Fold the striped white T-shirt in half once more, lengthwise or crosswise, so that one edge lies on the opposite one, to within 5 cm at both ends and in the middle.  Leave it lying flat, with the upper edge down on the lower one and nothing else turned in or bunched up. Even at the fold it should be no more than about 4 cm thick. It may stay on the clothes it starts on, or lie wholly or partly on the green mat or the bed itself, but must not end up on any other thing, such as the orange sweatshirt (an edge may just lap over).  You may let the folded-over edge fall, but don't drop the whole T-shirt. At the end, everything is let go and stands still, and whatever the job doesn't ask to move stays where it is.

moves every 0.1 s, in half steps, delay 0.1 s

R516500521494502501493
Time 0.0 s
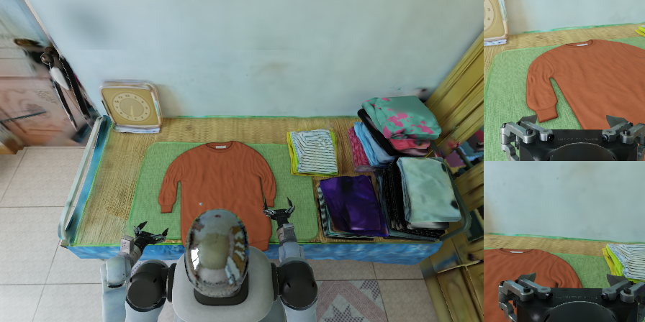C557 R540795391488527595599499513104e553773230 L407795358525561575595499469104e415756214

R532500541490504499493
R544492558490504499484e563532570
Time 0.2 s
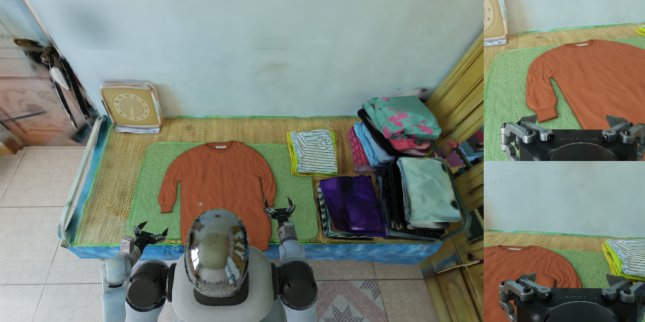C557 R542796393489531594599500512101e555775232 L407795358525561575595499469104e415756214

R546496560488504499487e574526577
R544496560488502497492
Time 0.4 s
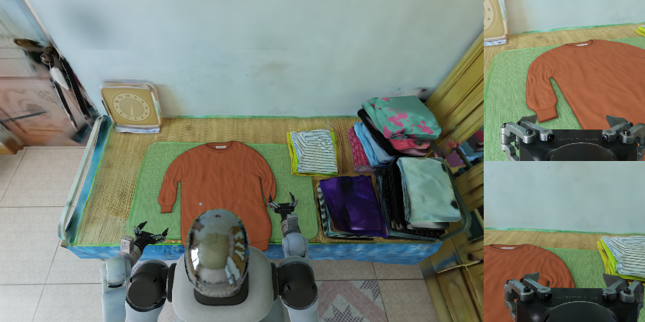C557 R547796399490536593599501510092e560778239 L407795358525561575595499469104e415756214

R544498560488504499487
R546498562488504499488
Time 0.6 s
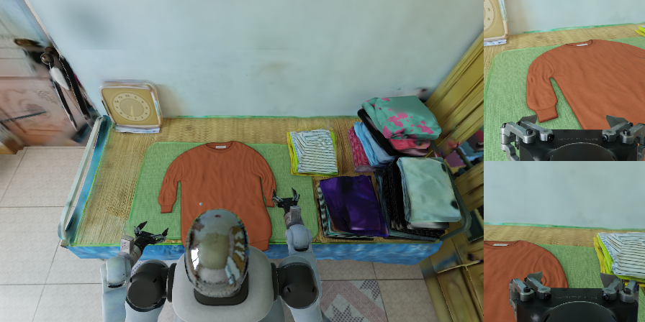C557 R551796405491541591600501509085e564781248 L407795358525561575595499469104e415756214

R544498562488504499492e554510585
R544500562488504499487e621472589
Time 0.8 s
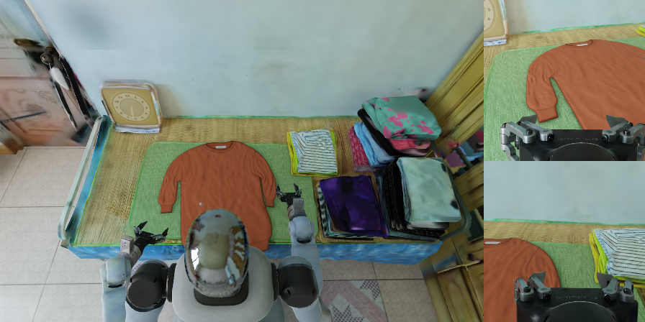C557 R555797411492545589600502508077e569783256 L407795358525561575595499469104e415756214

R542506560486504497488
R544508558485504495492
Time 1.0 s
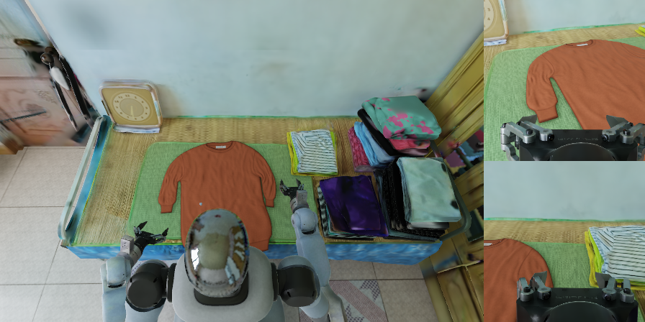C557 R559797417493549587600503506070e580780265 L407795358525561575595499469104e415756214

R540508560488504497487
R542510562486504497488e579440591
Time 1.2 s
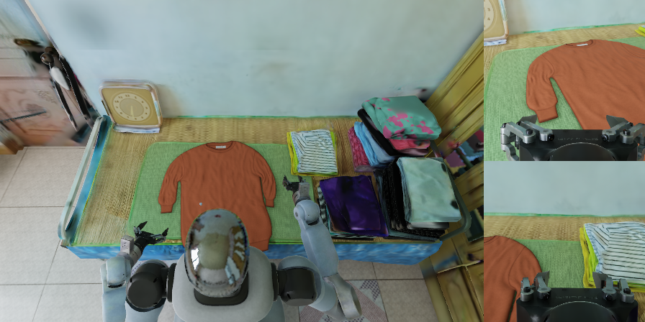C557 R564798424495554584600503504062e593773277 L407795358525561575595499469104e415756214

R540512560486504497492e569438590
R542510564488504497489
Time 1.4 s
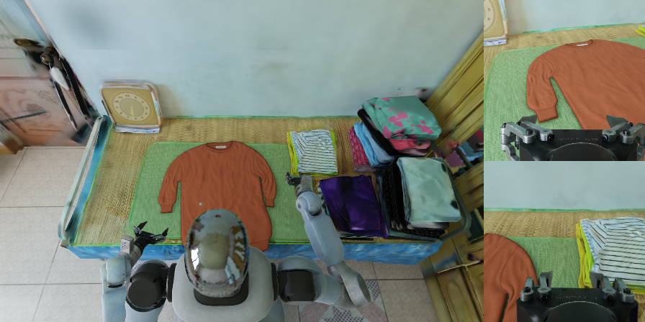C557 R567799429496558581600503503056e599769284 L407795358525561575595499469104e415756214

R538518563486504499491
R542516564486506497494e534442587
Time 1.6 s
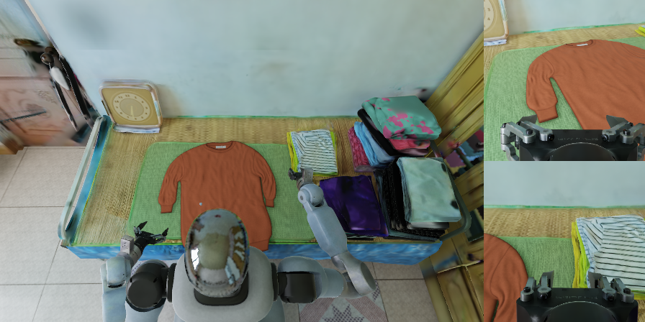C557 R570800435497562578600503502050e603764292 L407795358525561575595499469104e415756214

R540518564485506495500e526440588
R536520565486504497500
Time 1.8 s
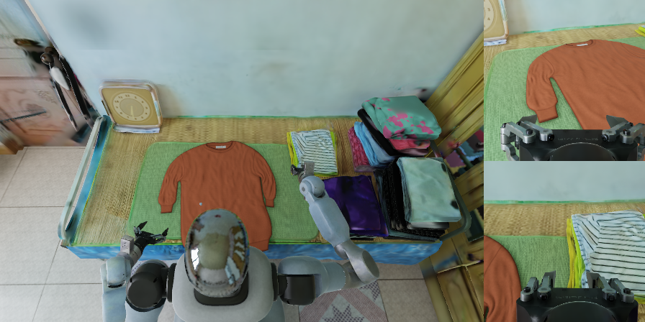C557 R574803443499567574600502499047e606757303 L407795358525561575595499469104e415756214

R532522559488504499500
R526512538492504499500
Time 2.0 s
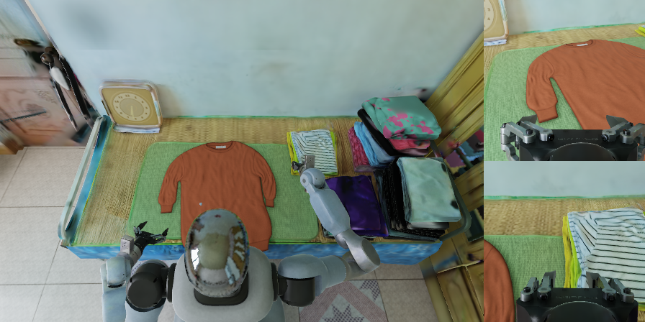C557 R576804448499570571600502499047e607754309 L407795358525561575595499469104e415756214

R511516529494504499500e500474542
R509518529494502499500
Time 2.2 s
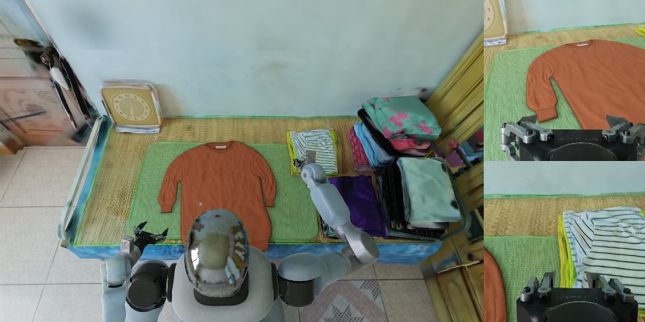C557 R578806451500572569600502497047e606751314 L407795358525561575595499469104e415756214

R511516529494502499500
R508514523494502499500
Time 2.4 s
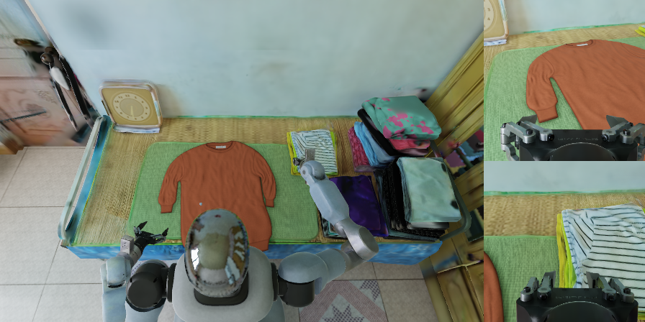C557 R579808454501574568600501497047e606750318 L407795358525561575595499469104e415756214

R504512518e501476528
R506508516496502500500
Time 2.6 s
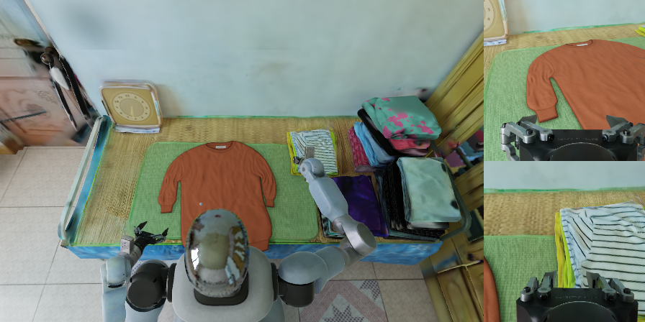C557 R579809456502575566600501496047e605748321 L407795358525561575595499469104e415756214

R507506513
R503506514
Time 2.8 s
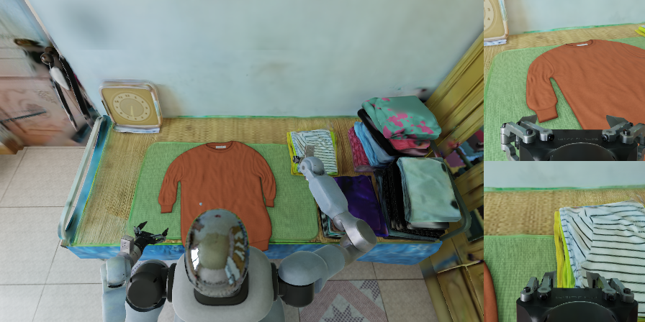C557 R579810458502576565600501496047e605747323 L407795358525561575595499469104e415756214

R501510512496500500500e504470524
R503508512e506462526
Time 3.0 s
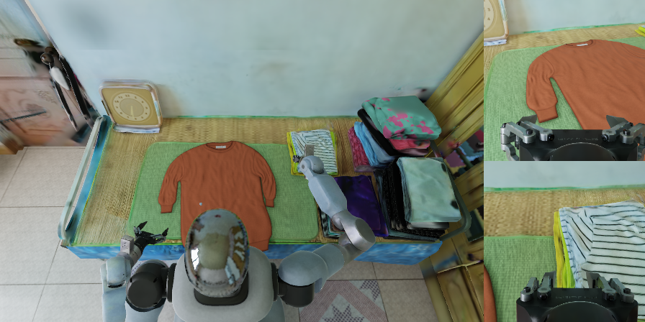C557 R579811459502576565600502496047e604746324 L407795358525561575595499469104e415756214

R511496509
R506500501
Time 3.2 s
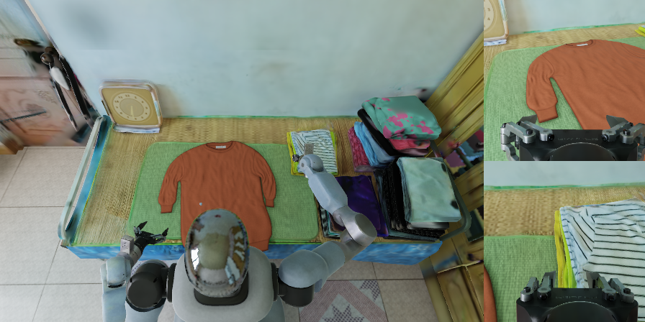C557 R579812460502577564600501496047e605743327 L407795358525561575595499469104e415756214

hold
hold
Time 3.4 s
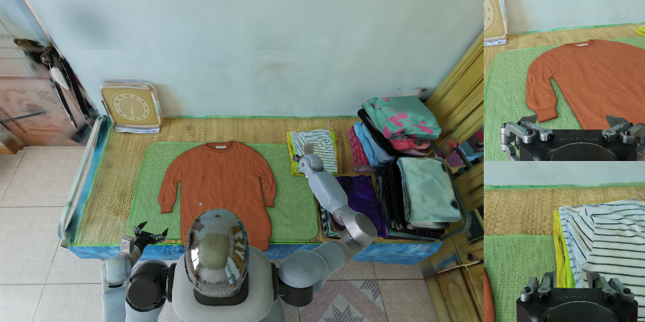C557 R579812460502577564600501495047e605742327 L407795358525561575595499469104e415756214

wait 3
R506510524
R508522545
R508534558500498500500
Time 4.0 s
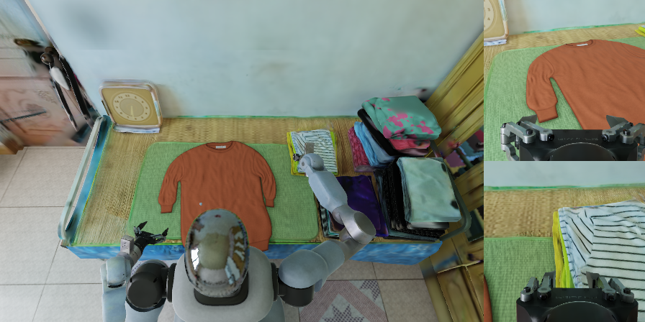C557 R580813463502577564600501496047e603743329 L407795358525561575595499469104e415756214

R512540559e461484558
R516530537e476476542
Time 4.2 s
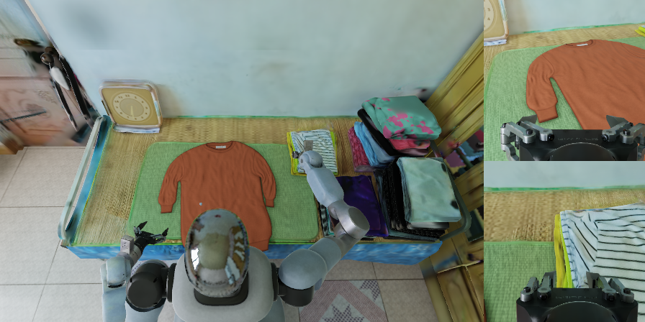C557 R580816469500577564600502497047e599742334 L407795358525561575595499469104e415756214

R517536529498500496500
R509552533498496498500
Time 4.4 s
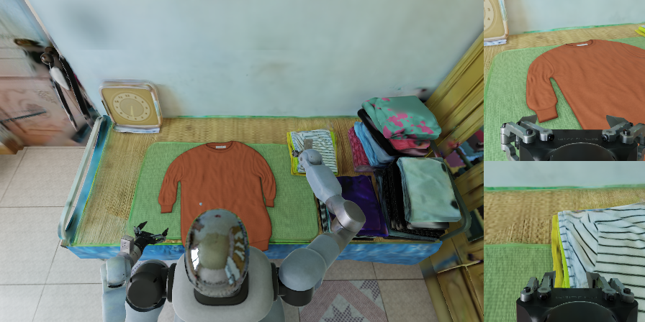C557 R582820474501577564600501497047e595741340 L407795358525561575595499469104e415756214

R504542520
R515524505
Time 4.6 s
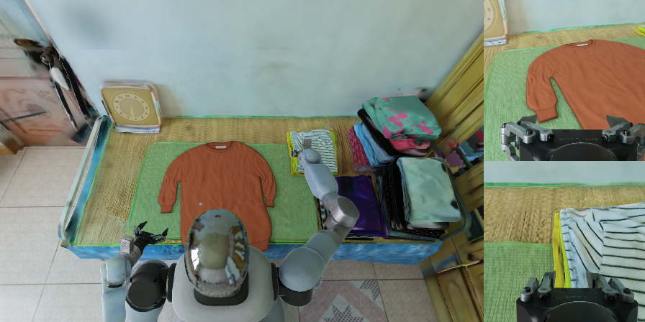C557 R581825476499577564600502499047e593741342 L407795358525561575595499469104e415756214

R508518503
R496514500500500500460
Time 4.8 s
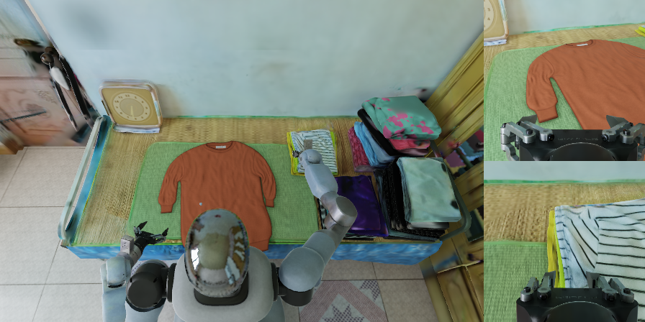C557 R583826477500577564600501498047e591742343 L407795358525561575595499469104e415756214

R496510496500500500460e500494504
R496508496500500500465e502492502
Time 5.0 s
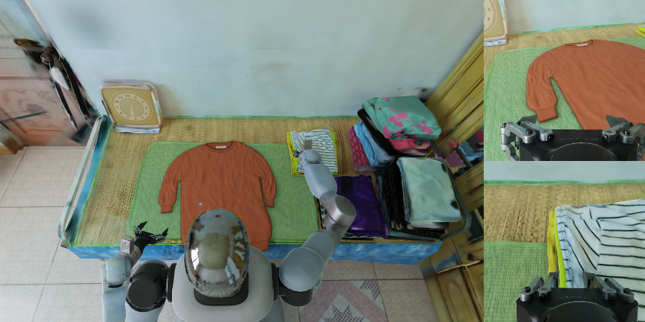C557 R582827477500577564600502498026e591742343 L407795358525561575595499469104e415756214

R506506495498500496484
R510506495498500498491
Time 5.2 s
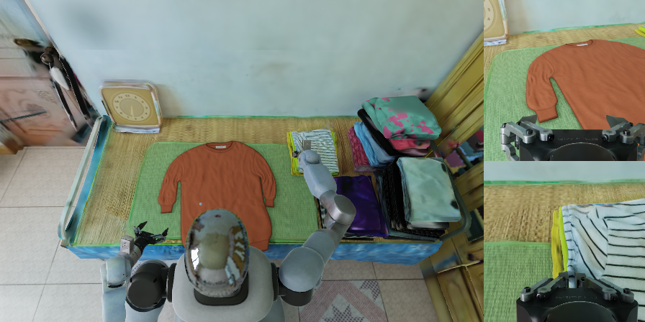C557 R581827477499577564600502499010e591741344 L407795358525561575595499469104e415756214

R508506495498500498491
R506504495500502498491
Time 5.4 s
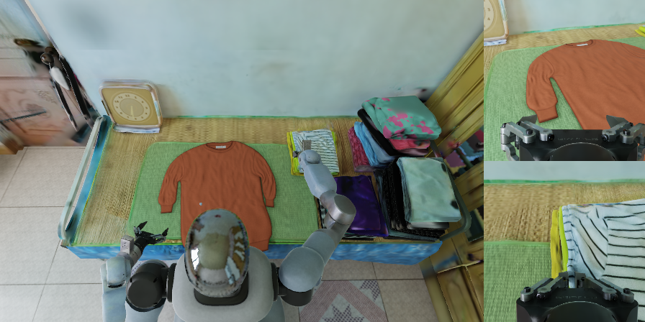C557 R581827477499577564600502499010e591741344 L407795358525561575595499469104e415756214

R508482497
R504462498
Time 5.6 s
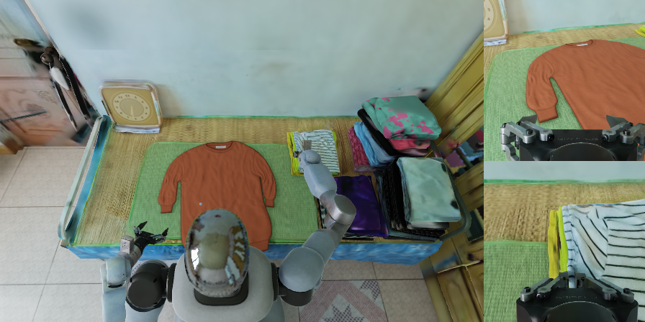C557 R582827476501577564600501498010e592740343 L407795358525561575595499469104e415756214

R506430503
R507408507
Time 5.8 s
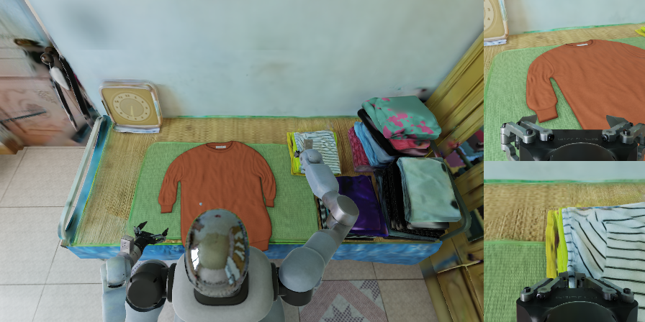C557 R584823475501578563600500498010e594739342 L407795358525561575595499469104e415756214

R509400509
R509404509e528446495
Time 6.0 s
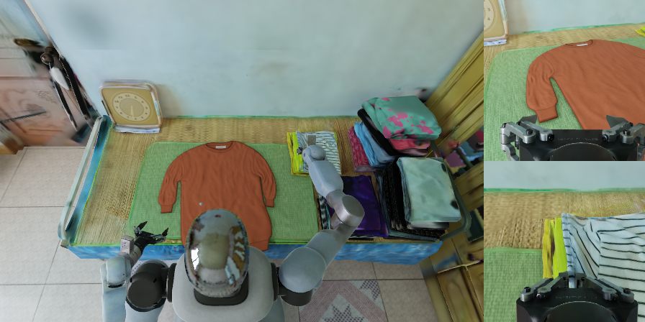C557 R586815475502578563600500497010e597735341 L407795358525561575595499469104e415756214

R501440510e516460500
R497472508
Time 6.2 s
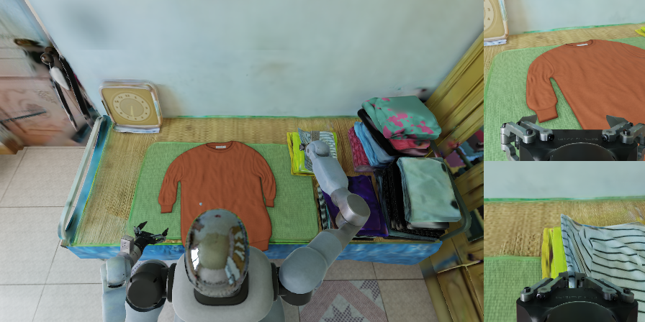C557 R588807476501577564600501497010e599731341 L407795358525561575595499469104e415756214

R488496501
R488496503
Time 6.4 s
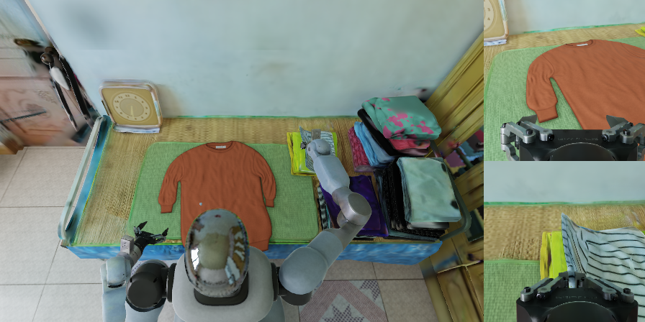C557 R589805476502577564600500497010e600730341 L407795358525561575595499469104e415756214

R490496503
R490496503
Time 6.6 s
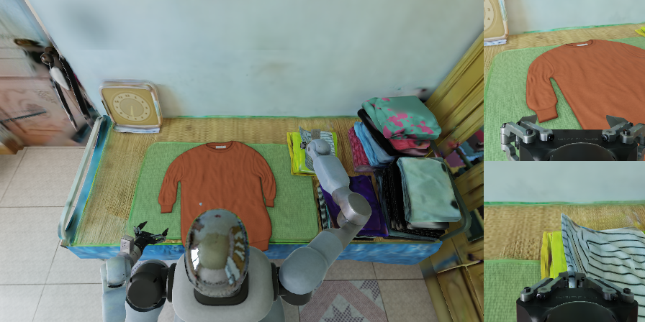C557 R588805476501577564600500497010e600730341 L407795358525561575595499469104e415756214

R490496503
R494496503
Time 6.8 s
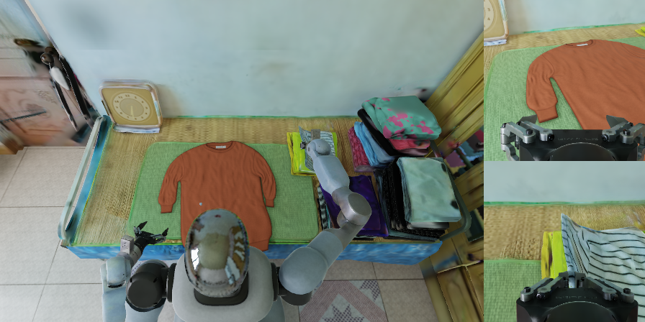C557 R588805476501577564600500498010e600730341 L407795358525561575595499469104e415756214

R496496502
R496498502
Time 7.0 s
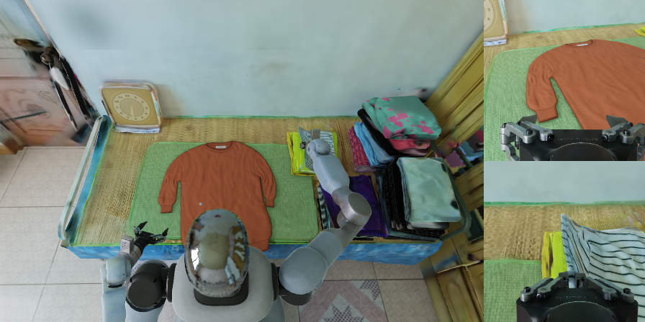C557 R588805476501577564600500498010e600730341 L407795358525561575595499469104e415756214

R496498502
hold
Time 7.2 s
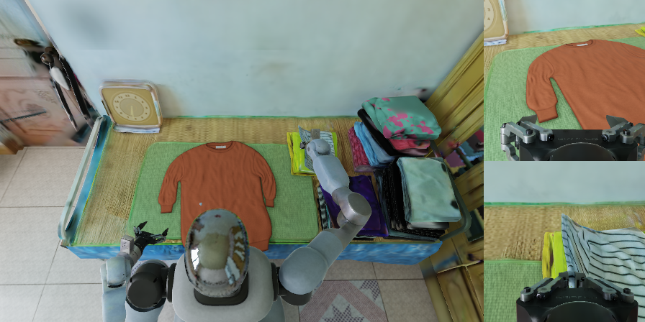C557 R587805476501577564600501498010e600730341 L407795358525561575595499469104e415756214

hold
hold
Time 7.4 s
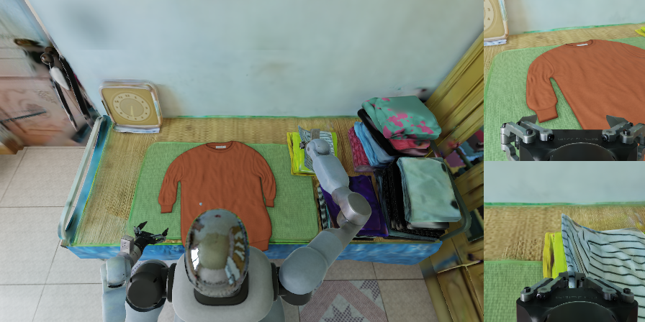C557 R587805476501577564600501498010e600730341 L407795358525561575595499469104e415756214

hold
R518470500502500500491
R534442501504502500491
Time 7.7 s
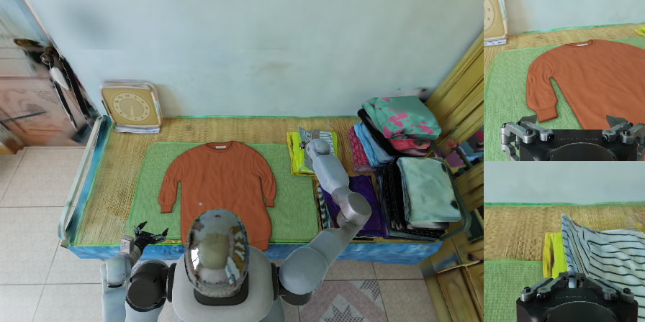C557 R587804476501577564600501498010e600729341 L407795358525561575595499469104e415756214

R558440502506504499491
R562456502506502499491
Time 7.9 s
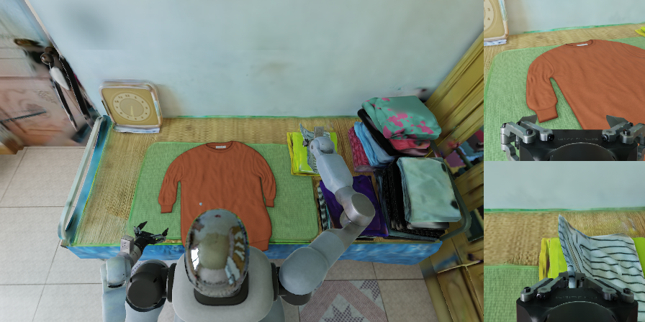C557 R591798477501576565600501498010e602727339 L407795358525561575595499469104e415756214

R564470500504502500491e519466488
R570494499506504499491e513472493
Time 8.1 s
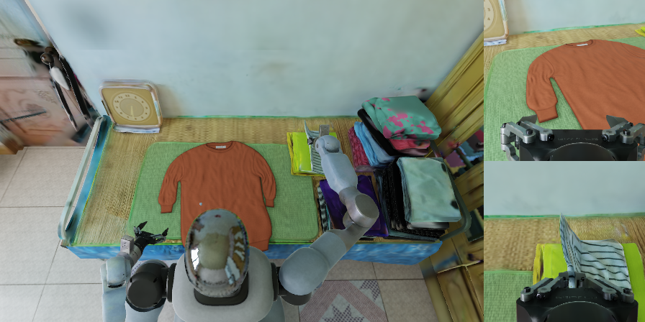C557 R597794477500574567600502498010e604725338 L407795358525561575595499469104e415756214

R576514501506504497491
R574528495
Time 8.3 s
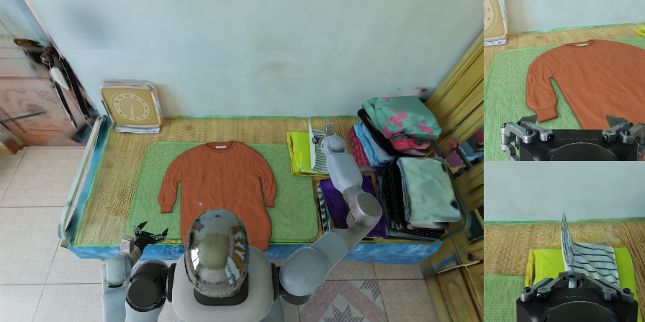C557 R603793478501572569600502497010e605722337 L407795358525561575595499469104e415756214

R572538497504506498491
R566548498504506498491
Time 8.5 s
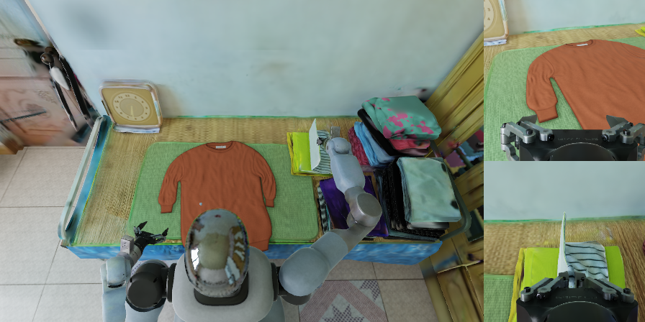C557 R610795478502571570600501496010e605723337 L407795358525561575595499469104e415756214

R558556492502504498491
R558554496
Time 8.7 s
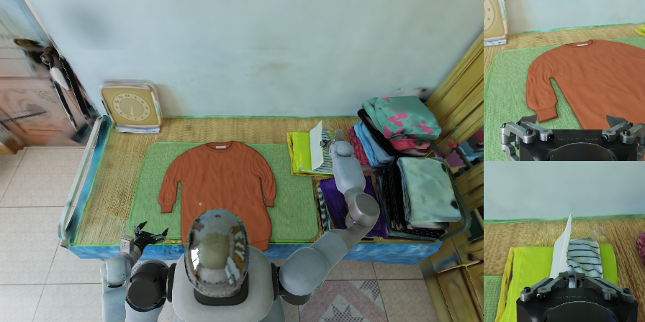C557 R615800478503570571600501495010e604725338 L407795358525561575595499469104e415756214

R556560495502504500491
R552558493504504498491
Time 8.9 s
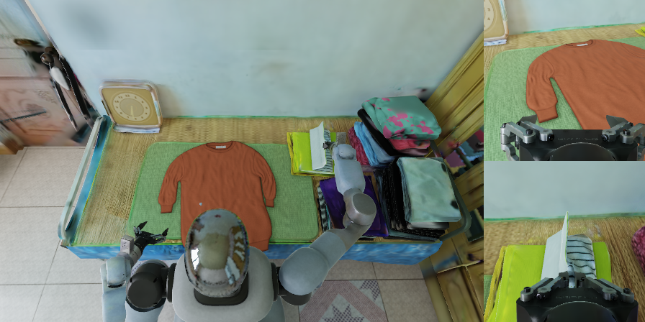C557 R619805479503569573600502495010e602727339 L407795358525561575595499469104e415756214

R539540490
R529534491
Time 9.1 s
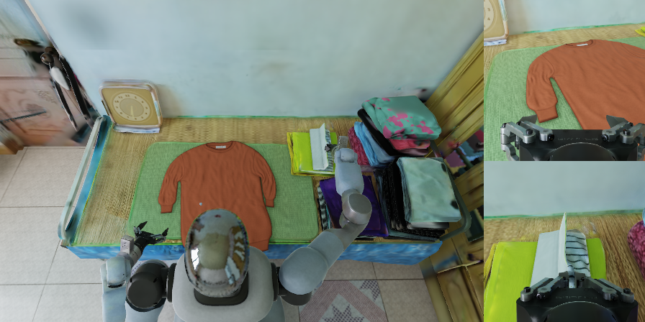C557 R623810478504568574600501494010e601729340 L407795358525561575595499469104e415756214

R522532498500502500491
R524536494500504500491
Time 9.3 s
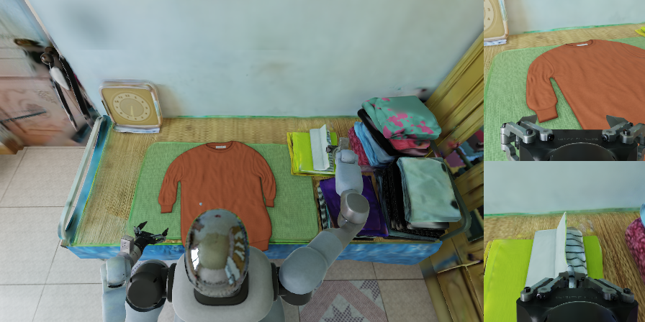C557 R625812478504567574600501494010e599731341 L407795358525561575595499469104e415756214

R521532492
R515528493
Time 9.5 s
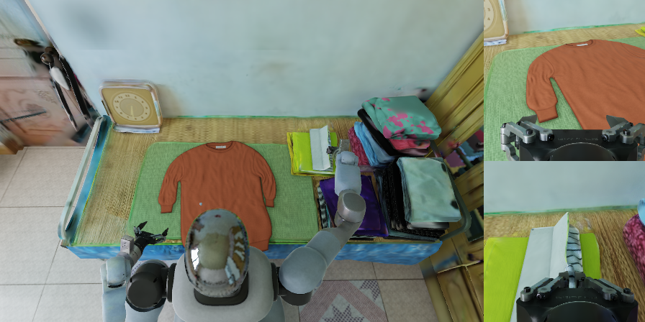C557 R627815478505567574600501493010e597732343 L407795358525561575595499469104e415756214

R514522495500502498491
R514522495
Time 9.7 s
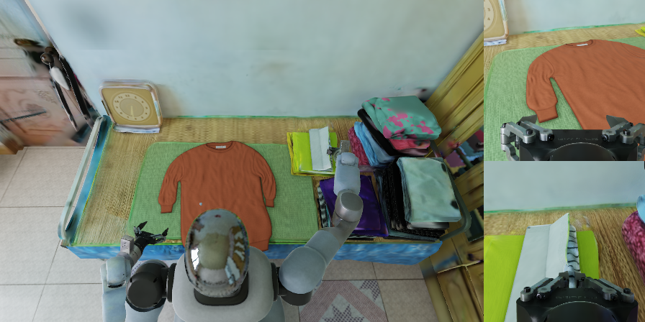C557 R628816478505567574600501492010e595733344 L407795358525561575595499469104e415756214

R512522495
R512520495500500500491
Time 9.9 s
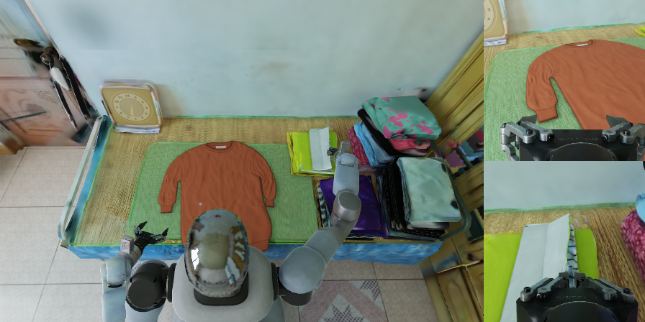C557 R629818478505566575600501492010e594734344 L407795358525561575595499469104e415756214

R513518493
R511514491
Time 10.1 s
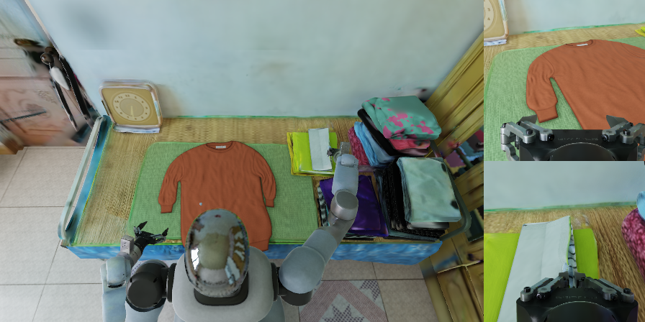C557 R629819479504566575600502493010e592735345 L407795358525561575595499469104e415756214

R509510493
R507508493
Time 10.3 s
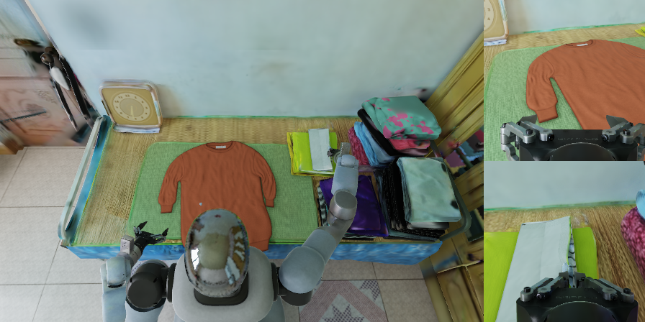C557 R629819478505566575600502492010e592736346 L407795358525561575595499469104e415756214

R507508493
R507508493
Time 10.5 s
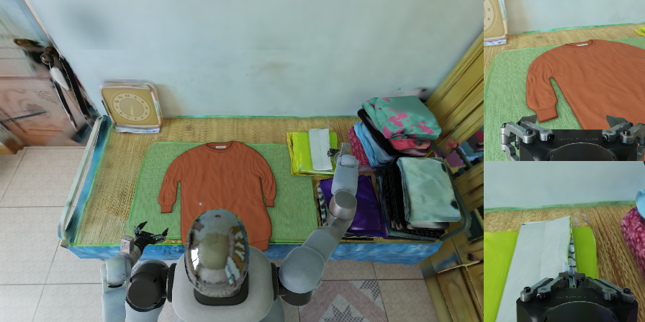C557 R629820478505566575600502492010e592736346 L407795358525561575595499469104e415756214

R505506493
R506506495
R504504498
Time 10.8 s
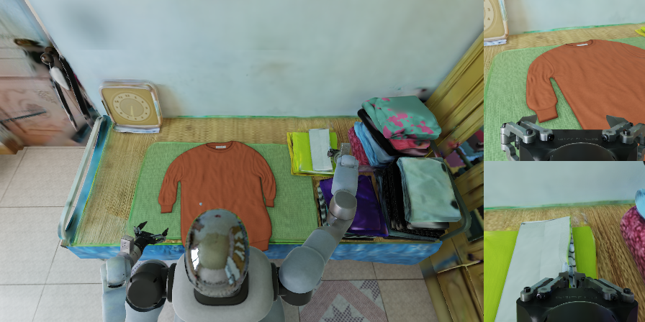C557 R630820478505566575600501492010e592736346 L407795358525561575595499469104e415756214

R502502498
hold
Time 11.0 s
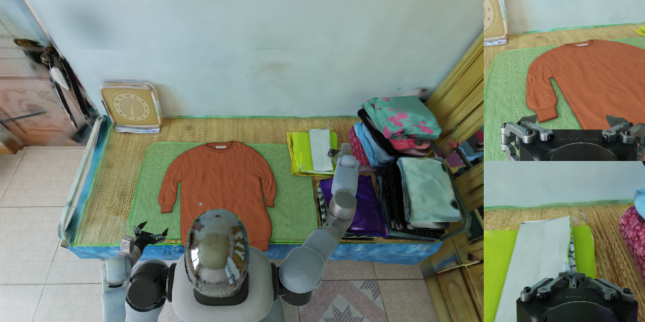C557 R630820478505566575600501492010e592736346 L407795358525561575595499469104e415756214

R500502498500500500533
R500502500500502500533
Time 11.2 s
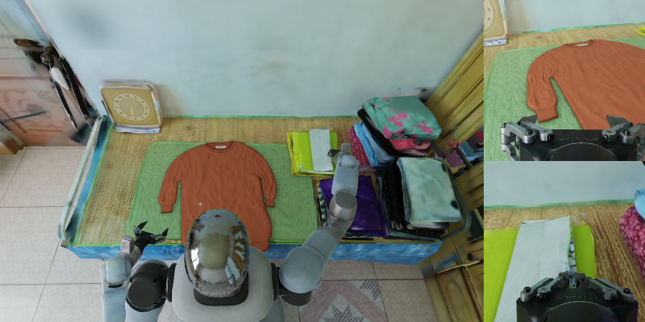C557 R630820478505566575600501492012e592736346 L407795358525561575595499469104e415756214

R500500500500500500526
R496496502502500500508
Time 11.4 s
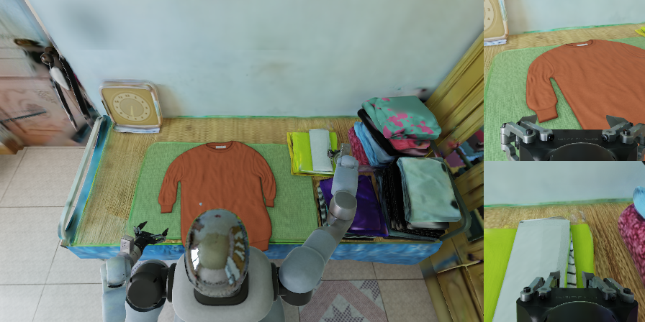C557 R630821477506566575600501492036e592736345 L407795358525561575595499469104e415756214

R502496502
hold
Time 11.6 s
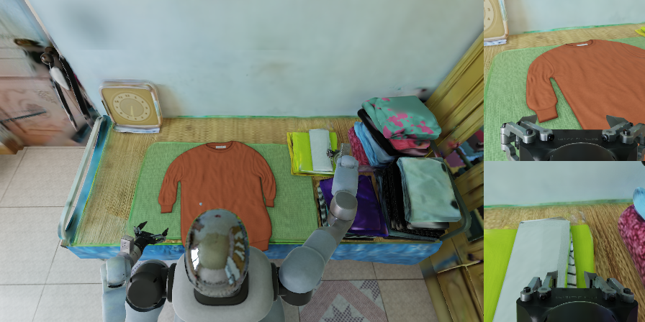C557 R630820477506566575600500491040e592736345 L407795358525561575595499469104e415756214

hold
hold
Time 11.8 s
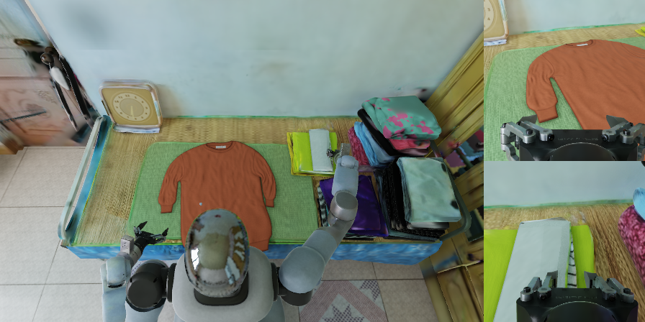C557 R630820478506566575600501492040e593736345 L407795358525561575595499469104e415756214

R499476488
R500452476
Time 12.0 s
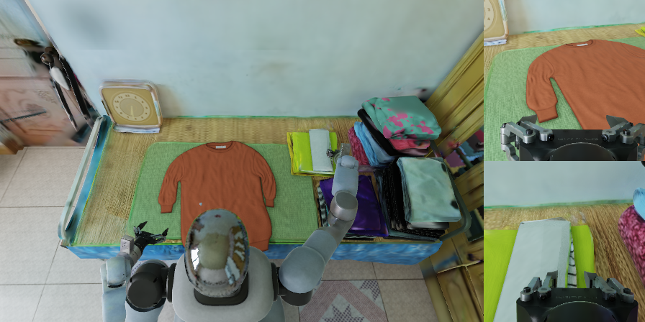C557 R630820477506566575600500491040e594735343 L407795358525561575595499469104e415756214

R490428457
R471414449
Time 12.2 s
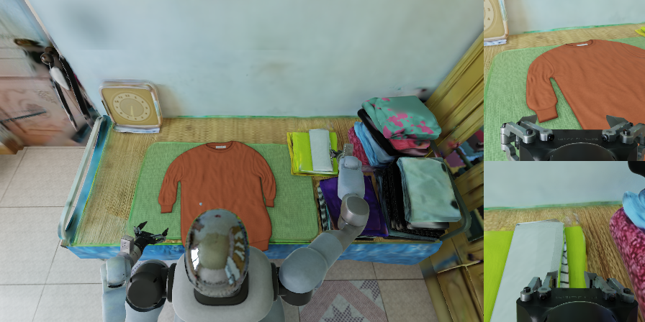C557 R633815473508566574599500489040e602731337 L407795358525561575595499469104e415756214

R462412439500494502500
R460418436
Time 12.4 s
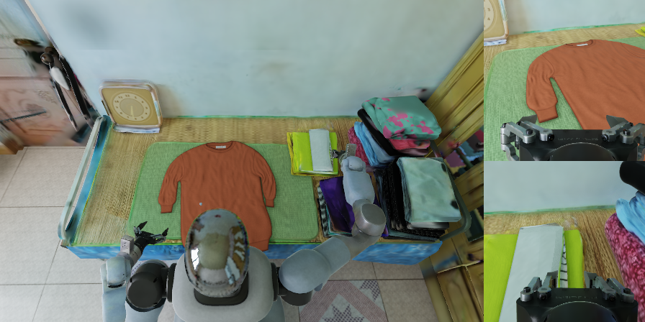C557 R632806466508566574599500490040e611726327 L407795358525561575595499469104e415756214

R466452463
R479482492
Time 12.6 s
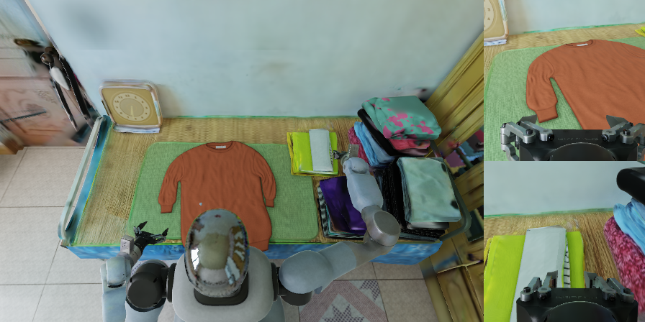C557 R629798460507566575600500491040e616722319 L407795358525561575595499469104e415756214

R488498501
hold
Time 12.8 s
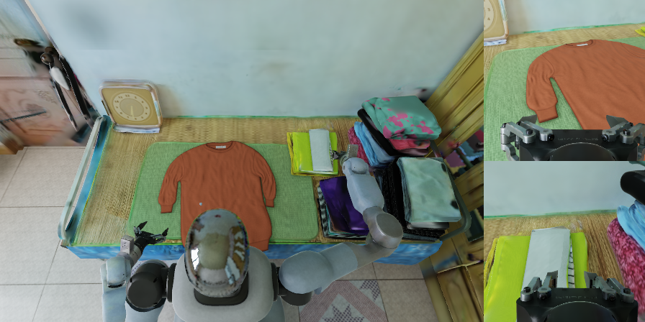C557 R628798460506566575600501492040e617721318 L407795358525561575595499469104e415756214

hold
hold
hold
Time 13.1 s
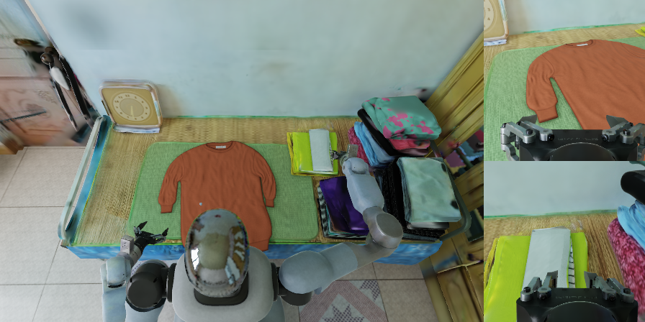C557 R628798460506566575600501492040e617721318 L407795358525561575595499469104e415756214

hold
hold
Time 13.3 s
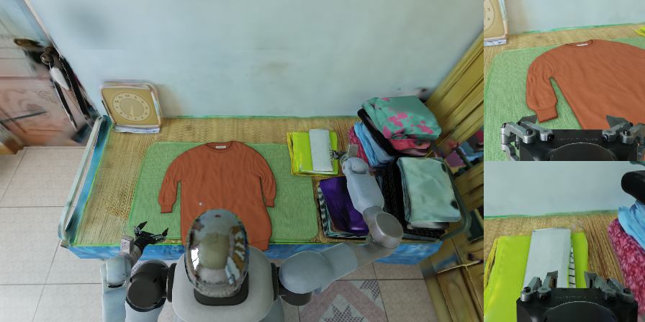C557 R627798460506566575600501492040e617721318 L407795358525561575595499469104e415756214

hold
hold
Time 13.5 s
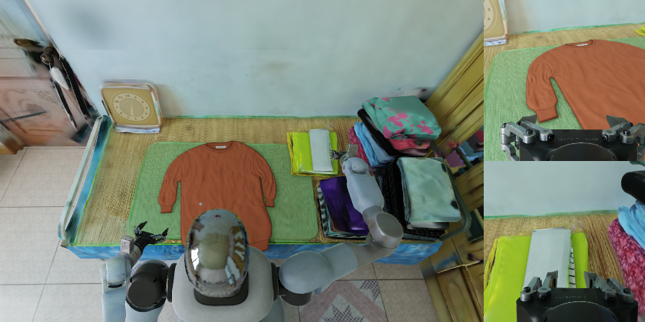C557 R627798460506566575600501492040e617721318 L407795358525561575595499469104e415756214

hold
hold
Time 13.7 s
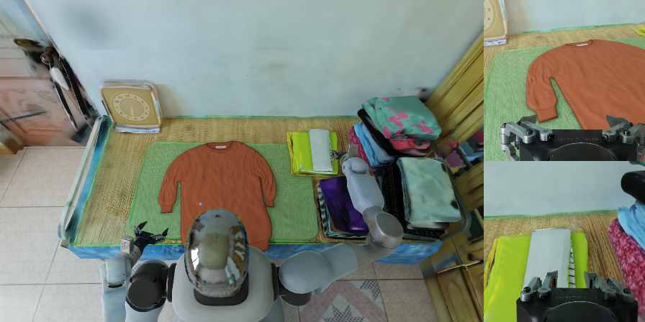C557 R628798460506566575600501492040e617721318 L407795358525561575595499469104e415756214

hold
hold
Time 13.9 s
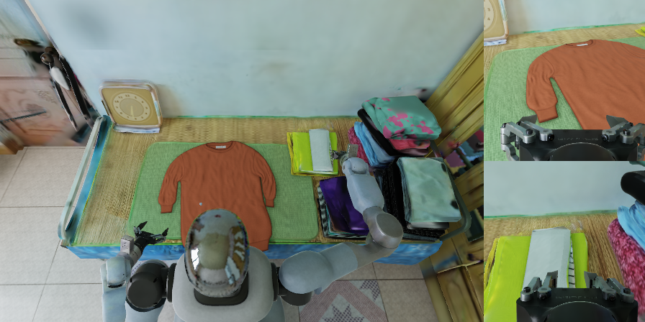C557 R628798460506566575600501492040e617721318 L407795358525561575595499469104e415756214

done
